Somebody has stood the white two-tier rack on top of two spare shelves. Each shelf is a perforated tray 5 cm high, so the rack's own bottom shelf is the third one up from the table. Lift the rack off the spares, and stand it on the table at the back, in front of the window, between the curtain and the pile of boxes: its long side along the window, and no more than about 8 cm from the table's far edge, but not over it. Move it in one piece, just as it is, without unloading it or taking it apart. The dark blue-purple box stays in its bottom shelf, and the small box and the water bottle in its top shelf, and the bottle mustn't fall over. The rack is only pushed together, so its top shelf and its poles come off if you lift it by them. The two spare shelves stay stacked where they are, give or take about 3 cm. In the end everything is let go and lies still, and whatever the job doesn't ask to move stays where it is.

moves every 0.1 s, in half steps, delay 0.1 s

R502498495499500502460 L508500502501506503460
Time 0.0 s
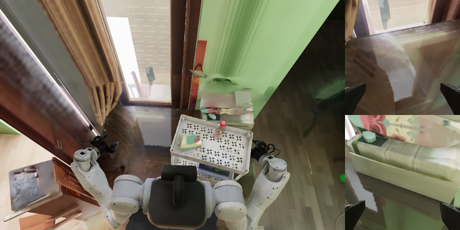C560 R609790362473556579594500533080e580780254 L410794372536559573591497458080e433782268

R504496491497500503460 L516498503501510507460
R508492477492500507472 L535498505502522514472e463482481
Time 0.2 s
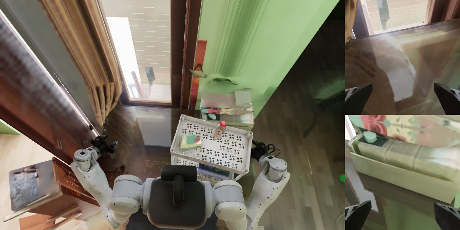C560 R609789361472556578594500533057e581779253 L411794373536559572590499456057e432782267

R510488469490500513491e538470469 L551496508502532519492e447474476
R511484457488498517500e548458458 L569502507502546525500
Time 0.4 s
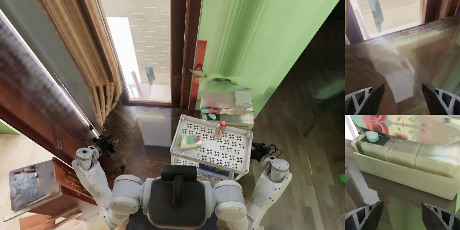C560 R609788359469556577594505533040e583778252 L415793374540560570585504448040e429781266

R510488445483496518500 L584500510505554528500
R502486444482498520500 L590498510508558530500e430462510
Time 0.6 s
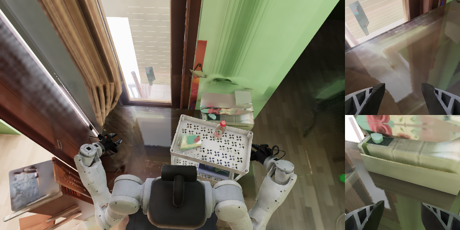C560 R609786353463558573593516534039e588773248 L424794375547564561571514431039e421777266

R494484447482498520500 L593496512510560531500e422454517
R488486448483498518500e530452454 L591504502507560532500
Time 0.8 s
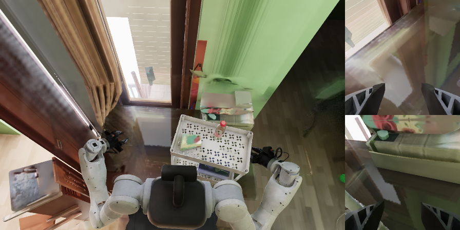C560 R609784349459559570591523534039e590771245 L431793376551566556558522421039e416774268

R487488452483500518500e528446449 L592502500511562529500
R485498451482500516500 L590496501515562529500e437450546
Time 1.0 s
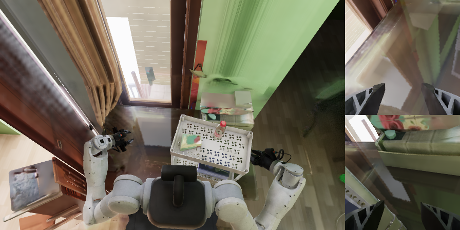C560 R607782344455559567589532533039e592767242 L440793376554570546536530412039e410770271

R481498456483502514500 L588496501515560529500e434440553
R481500465484504510500 L578500494514554528500
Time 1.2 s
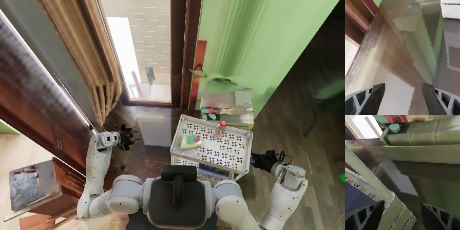C560 R606782340451560564587539530039e594763238 L449793376556573538513538408039e404766276

R483500470488504508500e505464465 L571498493515550525500
R485502475489504506500e505462465 L561494493514546522500e470460552
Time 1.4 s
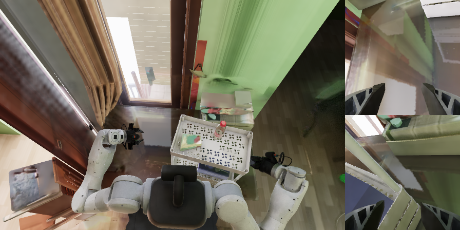C560 R603781336450561562586544526039e594760234 L459793375555578530487544411039e399761282

R487510474485504504500 L554494492514542522500e472456551
R486510478486508502500 L558494489517546525500
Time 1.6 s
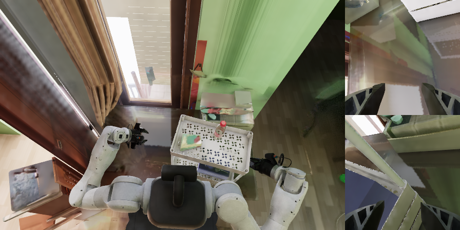C560 R602782335450562560586546524039e594757231 L463793375554580526475546415039e398758286

R487516476484510501500 L568492487519552526500
R484522473480510500500 L571490484521556525500e504484568
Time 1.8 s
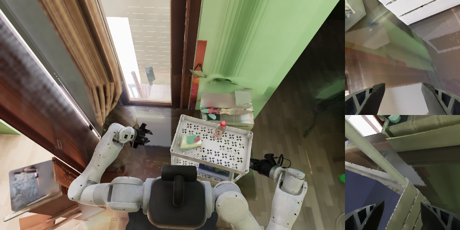C560 R601782333451564560586548519039e596751227 L468793373551583522456547423039e397756292

R487522476478514499500e516414465 L575490481523558526500e509482568
R487524476477514496500e515414472 L569490479523560526500
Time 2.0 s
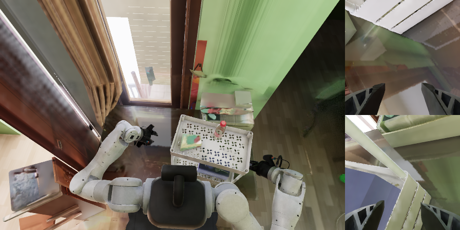C560 R600783332454567559586549511039e597744224 L476792371547586519438547438039e398755298

R487526474477514494500 L572488478524560524500
R487524476477516494500 L570490477526558521500
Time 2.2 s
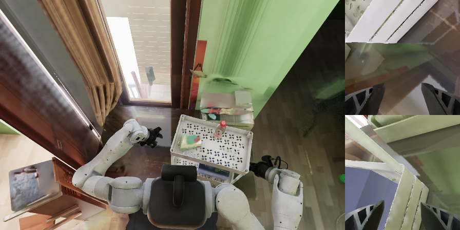C560 R599786330459572556588548502039e598736221 L482792369542589516422545457039e400755305

R486522478476516495500e508444493 L570490473525560518500e522486558
R482520476476514495500 L563494474524556515500e513476552
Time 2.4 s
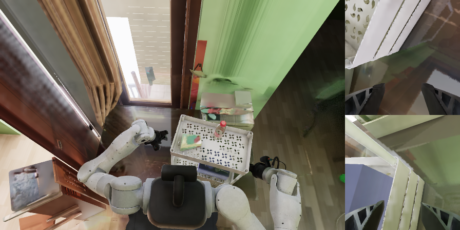C560 R599788328464577553588546493039e599731220 L489791366539591516412542478039e404756310

R483516475477512496500 L554494478523554513500
R484510477481510498500 L546498481517544506500
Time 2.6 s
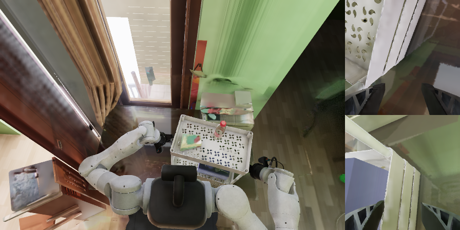C560 R597789326468581549588544484039e600727220 L495791364537592516407538500039e405754315

R487506481484508497500 L537498486515536500500
R489502486489502499500 L527500490510524498500e493474516
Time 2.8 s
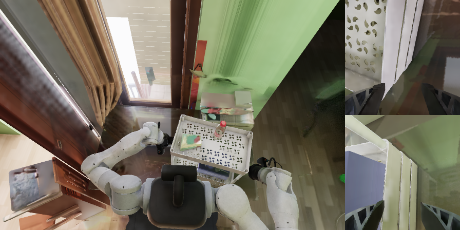C560 R596790324471585545588542477039e600724220 L499791362538591515408536516039e407754317

R489502491494500499500 L519500493507514499500e487466518
R496502494 L501500503505506502500
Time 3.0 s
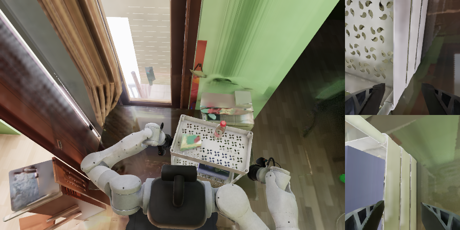C560 R595790323472586542588541475039e601722220 L502791361540590515410536524039e406752318

hold
hold
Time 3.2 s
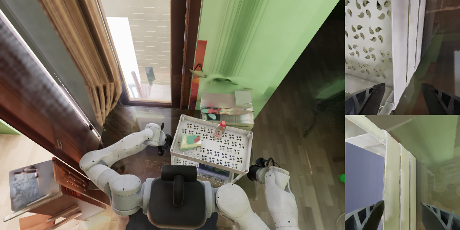C560 R595791322472586542588541475039e601721220 L502791361540590516410536526039e406750319

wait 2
R489502504 L505502498
R480504506 L511504496
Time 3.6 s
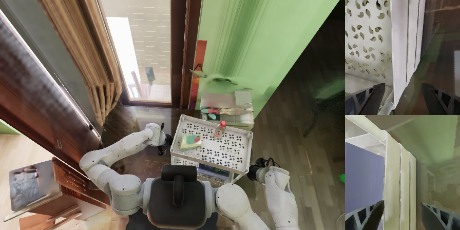C560 R595791323472587542588540475039e601721220 L502791361540590516410535526039e406750319

R464520508e502526505 L522520495
R456536510e503534508 L527536493e515506511
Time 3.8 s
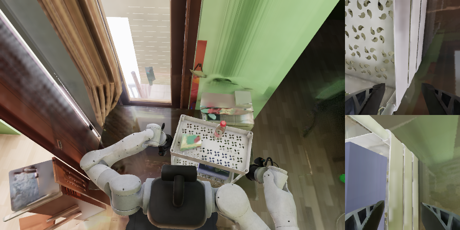C560 R592792323472587541588540474039e601722221 L504791361540590516410535526039e406751319

R465540515 L525548489e510506507
R480542511 L516548494
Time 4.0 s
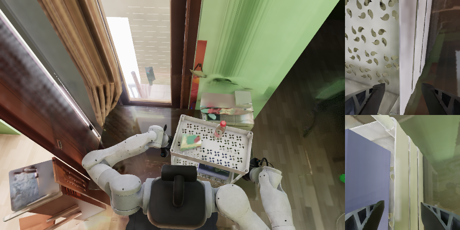C560 R588796324472587541588540474039e602725221 L506795360540590516410535526039e408752320

R489532506 L511538496
R494520504 L508528493
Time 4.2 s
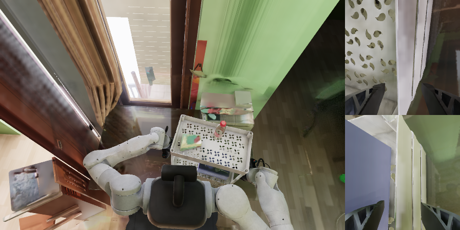C560 R586800324472587541588540475039e602726222 L508799360540590516410535526039e408753320

R498510504e497516501 L503512497
R499504502e496514500 L503506497
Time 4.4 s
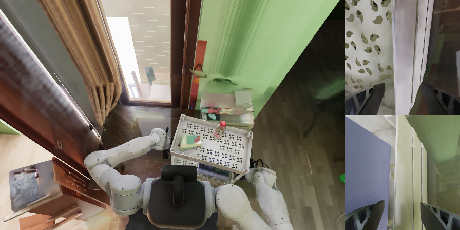C560 R586802325472587541588541475039e603727223 L508802360540590516410535526039e409754320

R503500503
hold
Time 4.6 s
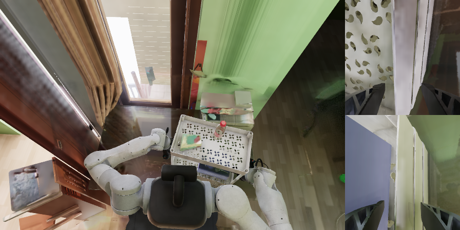C560 R586802325472587541588541475039e602728223 L508802360540590516410535526039e409754320

hold
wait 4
R500500500500502500462 L500500500500500500461
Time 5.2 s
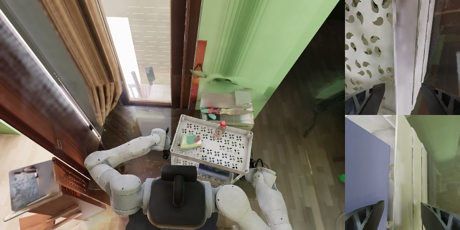C560 R586802325472587542588541475039e602728223 L508802360540590516410535526039e409754320

R500500500500502500462 L500500500500500500461
R498498499499500502476 L500500500500500500476
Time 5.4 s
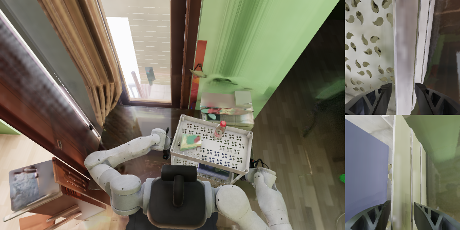C560 R586802325472587542588540474020e602728223 L508802360540590516410535526019e409754320

R498500499500500500486 L500500500500500500487
R498500499500500500486 L500500500500500500487
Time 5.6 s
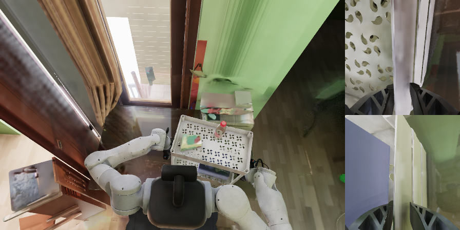C560 R586802325472587542588540474016e602728223 L508802360540590516410535526014e409754320

R498500499500500500486 L500500500500500500487
R498492499 L500492500
R498484499 L500484500
R499474502 L499474502
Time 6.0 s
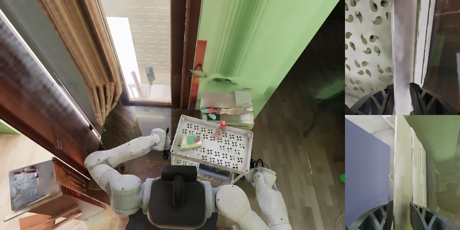C560 R586801324472587541588540474016e602728223 L508802359540590515410535526014e409754320

R500470504 L500466504
R498478504 L501472507
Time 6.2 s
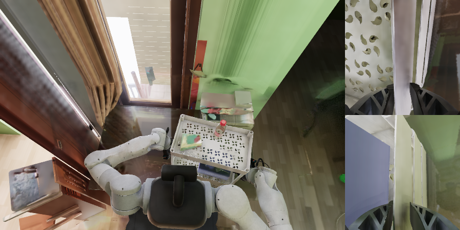C560 R586798324472587541588540474016e602727222 L508799359540591515410535526014e409753321

R498486504 L501480507e492478512
R499492502 L500488504e493480510
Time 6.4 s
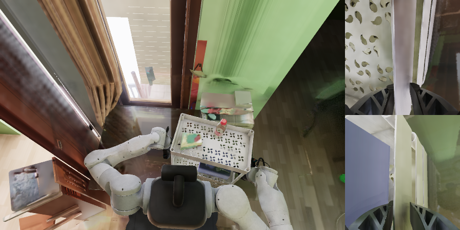C560 R586797325472587541588540474016e602727222 L508798359540591515410535526014e409752321

R499494502 L500490504
R499496502 L501492503
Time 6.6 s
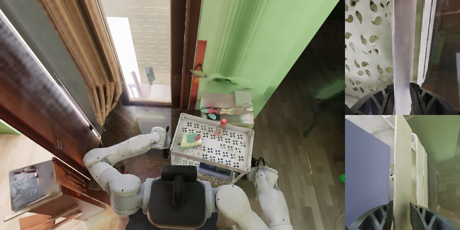C560 R586797325472587541588540474016e602727222 L508798359540591515410535526014e409751322

R499496502 L501492503
L501494503
L501494503
L499496502
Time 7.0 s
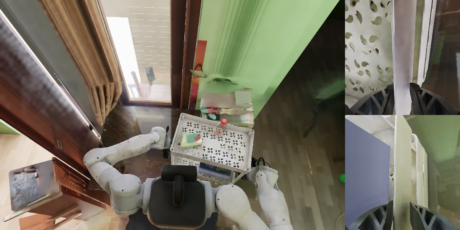C560 R586797325472587541588540474016e602727222 L508797359540591515410535526014e409750322

L499496502
hold
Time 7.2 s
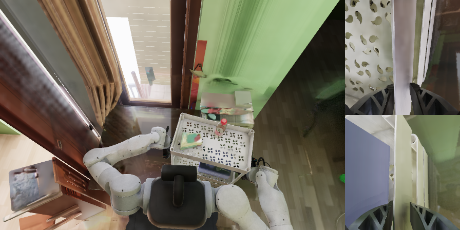C560 R586796325472587542588540474016e602727222 L508797359540590515410535526014e408750322

hold
R493500506 L493498506
R486500511 L485498509
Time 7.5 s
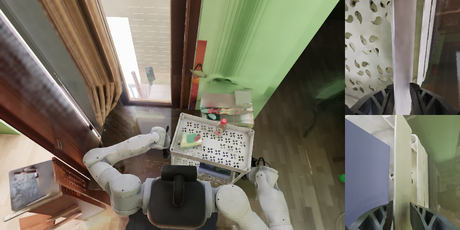C560 R586796325472587542588541474016e602727222 L508797360540590515410535526014e408750322

R470502526500496500490 L468500518500496500490
R459502536500492500490 L453500525500494500490
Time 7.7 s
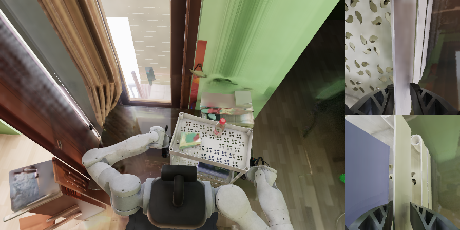C560 R584796326472586542587541474016e603727224 L506797361540590516410535526014e407749321

R440500554500490500490 L435502536500492500490
R429500564501490498490e566516596 L421502543500492500490
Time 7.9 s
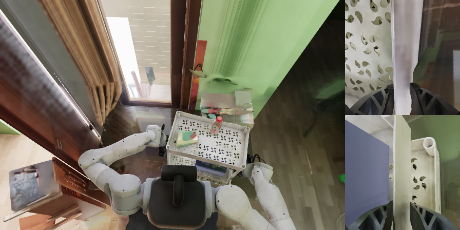C560 R579797330471586541587541475016e608727229 L501796364540590517410535525014e403747319

R418498574501486498490e571512623 L410502549500490500490
R417494585503486497490 L407502554498490499490
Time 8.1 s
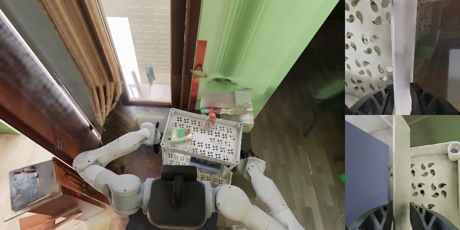C560 R572797336470587540588542476016e614728238 L493796368539590518409535523014e399744315

R421492587503486497490 L410504558498490499490
R422494583502486496490 L415504556497490501490
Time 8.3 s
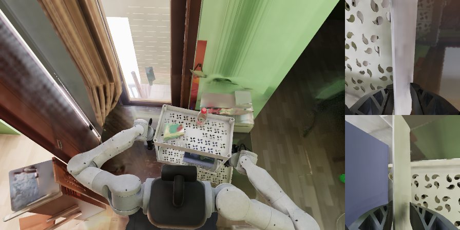C560 R564797344468586539588542479016e621726253 L484796374539590519409536520014e396741312

R424496584502486496490 L416504558499490502490
R425496587502486495490 L418504564500492500490
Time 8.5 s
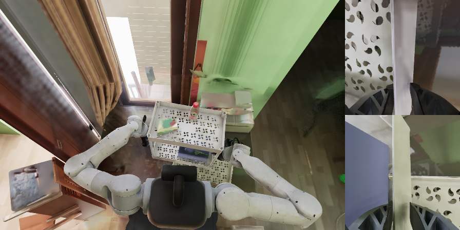C560 R557797352467586538589542481016e625720270 L476796379539590520408535518014e394739310

R423496590502486495490 L420504569500492500490
R424498595502486496490 L420502573497490501490
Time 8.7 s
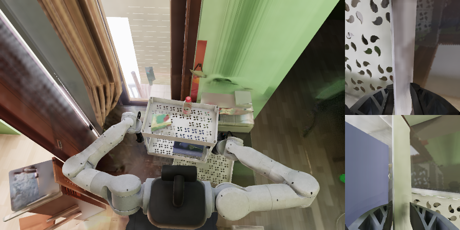C560 R549797361466586537589542483016e624713287 L468796386538590521408536516014e393738310

R429500597502488496490 L425502578499490502490
R434502597502490496490 L431500578500492500490
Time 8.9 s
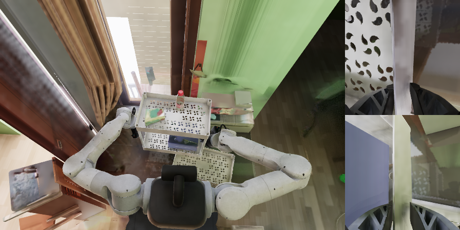C560 R542796370465586536590542486016e619707301 L460797393537590521407535513014e394738311

R444502589502492496490 L443500573500492500490
R452502581502492496490e433474584 L452500571500492500490
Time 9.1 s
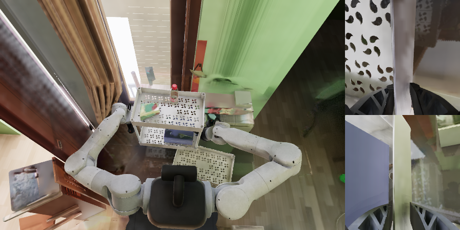C560 R537796380465586536590542488016e613705312 L454797401537590523407535511014e395737314

R458502582501492498490e434478573 L459500569
R461498585503492497490 L460496572500496500490e523440555
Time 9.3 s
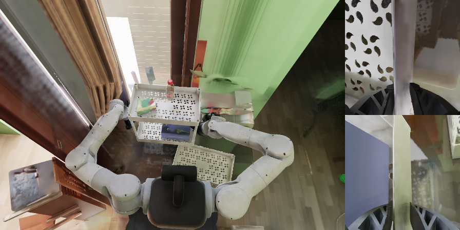C560 R533797388464587535590541490016e607703320 L449797407536590523407535509014e397733318

R466508579503494497490 L467504568500494500490
R471520568 L471516559
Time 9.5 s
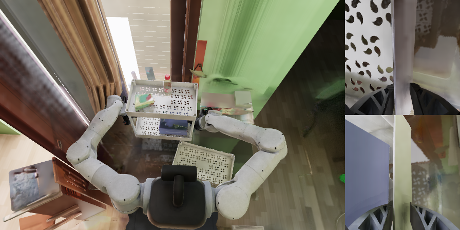C560 R529797396464587535591541492016e601703326 L446797414536590524407535508014e399728324

R480548548 L482546540
R484568535500496500490e449522540 L485566528
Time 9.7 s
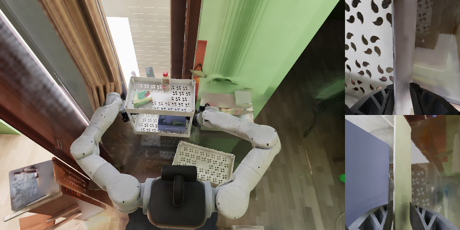C560 R527799402464587535591541493015e596704330 L443800420536590524407535507014e402727328

R491586516e453526536 L492586512
R494590508 L497596503
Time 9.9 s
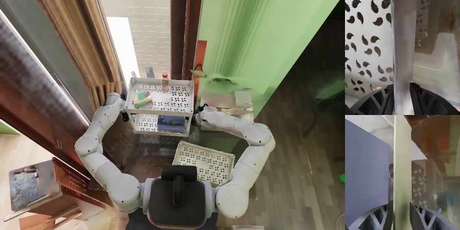C560 R526807405463586534591542494015e592707334 L442806422536590524407535508014e406729331

R495584502 L498588499e528520520
R496578498 L498580495e527516519
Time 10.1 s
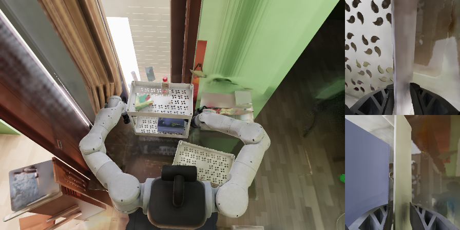C560 R526815406463586534591541494015e589711336 L442815423536590525407535507014e408732332

R496560498e462518520 L497560497
R496548498e460506519 L499550497
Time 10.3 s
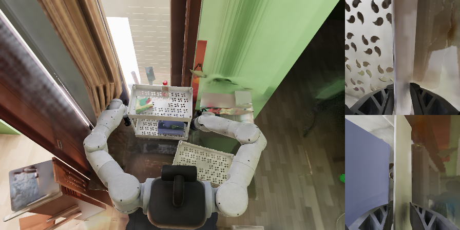C560 R526823405463586534591542493015e586714338 L442822423536590524407535507014e411733334

R497528503 L499534497
R496516505 L496522498
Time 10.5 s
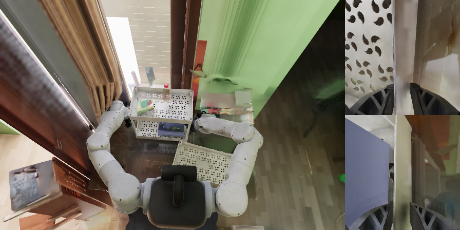C560 R526827405463587534591541493015e583715339 L442826423536590524407535507014e413735335

R497508503 L496514498
R499506502e489496506 L501508498
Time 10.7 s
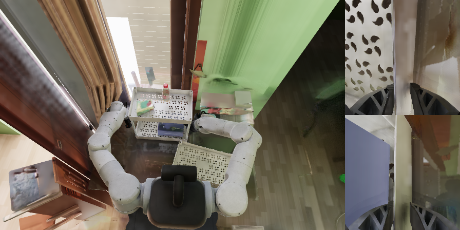C560 R526828406463587534591541494016e582716340 L442828423536590524407535507014e414736335

R500506500e489496504 L501504498
R500504500 L503504499
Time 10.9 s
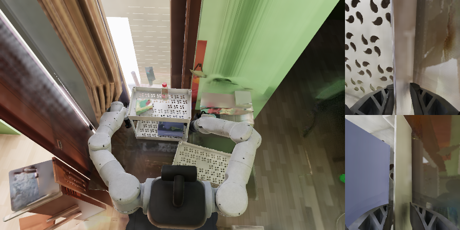C560 R525828406463586534591542494016e581715340 L442828423535590524406535507014e414736335

R501504498 L503504499
R501504498
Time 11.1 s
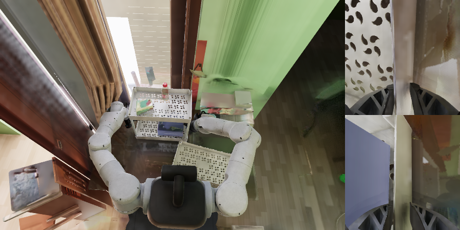C560 R525828406463586534591542494016e581715340 L442828423535590524406535507014e414736335

R501504498
R501504498
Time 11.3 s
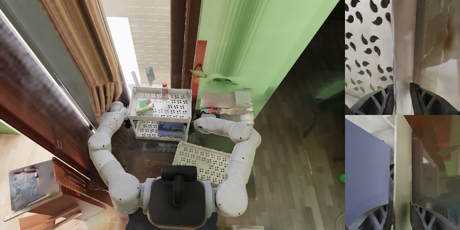C560 R525828406463586534591542494016e581715340 L442828423535590524407535506014e414736335

R501504498
R501504498501500498524 L503500499500498500525
R501504498501500498524 L503500499500498500525
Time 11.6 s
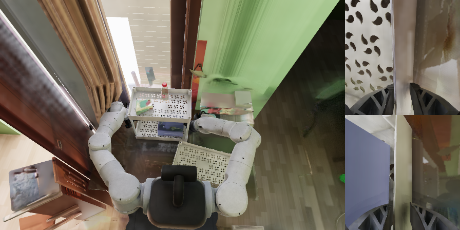C560 R525828406463586534591542494018e581715340 L442828423536590524407535506016e414736335

R501504498501498498519 L498500499500500500520
L490504498
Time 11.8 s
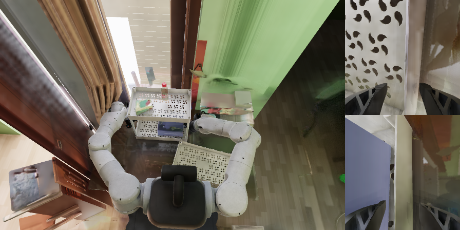C560 R525828406463586534591542494037e581715340 L443828423537590525407536506036e414736335

L492504498
L495504498
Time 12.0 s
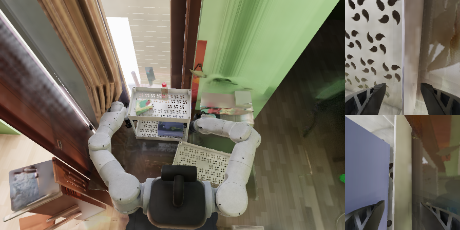C560 R525828406463586534591541494038e581715340 L443828423536590525407536506038e414736335

hold
R503492499 L494494495
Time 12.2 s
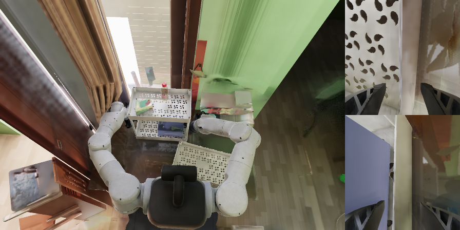C560 R525828405463586534591541494038e581715340 L442828423536590525407536506038e414736335

R504484500 L493484490
R512460499 L488460483
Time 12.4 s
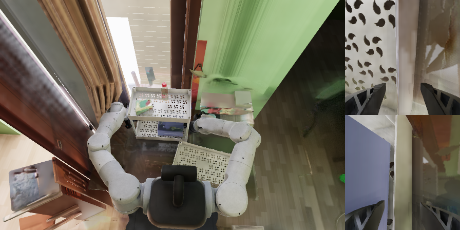C560 R525828405463586534591541495038e581714340 L442828422536590524407535506038e412736334

R517442497 L483440479
R521430498e523444484 L479428475
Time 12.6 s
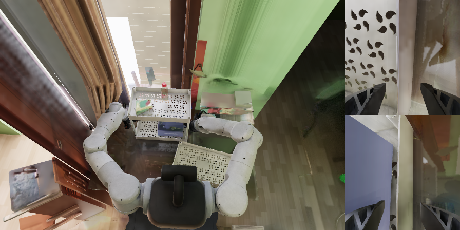C560 R526824404463587534591541495038e583712339 L440824419535590524407535505038e408733332

R521426498e524444480 L479426473
R514440502 L487442481e468460474
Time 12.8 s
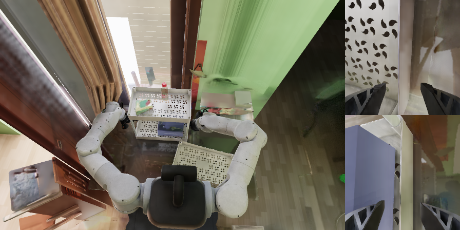C560 R528818404464587534591540495038e585707338 L437818416535590524407535505038e403730328

R509458504 L492460490e482466487
R505480502 L495480496
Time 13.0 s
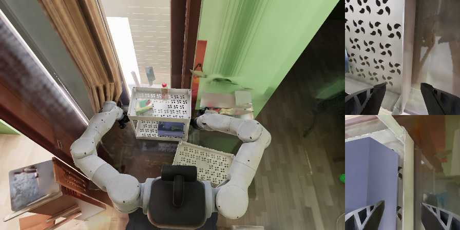C560 R529813404464587534591541495038e587703336 L436813414536590524407536505038e400726325

R502490501 L497490501
hold
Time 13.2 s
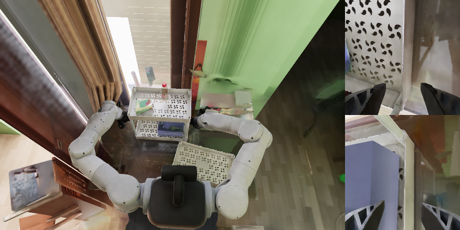C560 R530811404463586535591541495038e587702336 L436811414536590524407536506038e399725325

hold
hold
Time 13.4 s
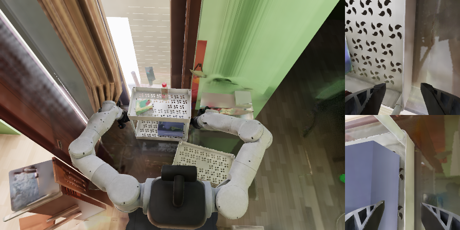C560 R530811404463586534591541495038e587702336 L436811414536590524407536506038e399725325

hold
hold
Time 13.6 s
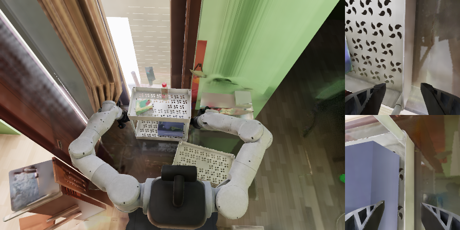C560 R530811404463586535591541495038e587702336 L436811414536590524407536506038e399725325

hold
hold
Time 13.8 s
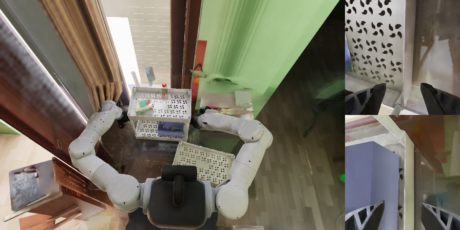C560 R530811404463586535591541494038e587702335 L436811414536590525407536506038e399725325

hold
hold
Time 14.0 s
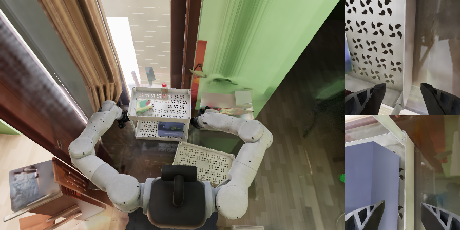C560 R530811404463586535591541494038e587702335 L436811414536590525407536506038e399725325

hold
hold
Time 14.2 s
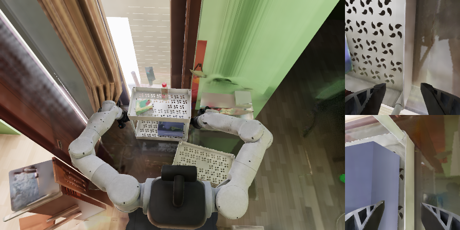C560 R530811404463586535591541494038e587702335 L436811414536590525407536506038e399725325

hold
hold
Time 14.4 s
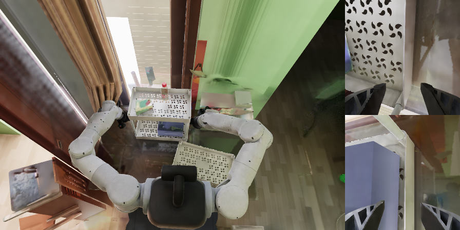C560 R530811404463586535591541494038e587702335 L436811414536590525407536506038e399725325

done
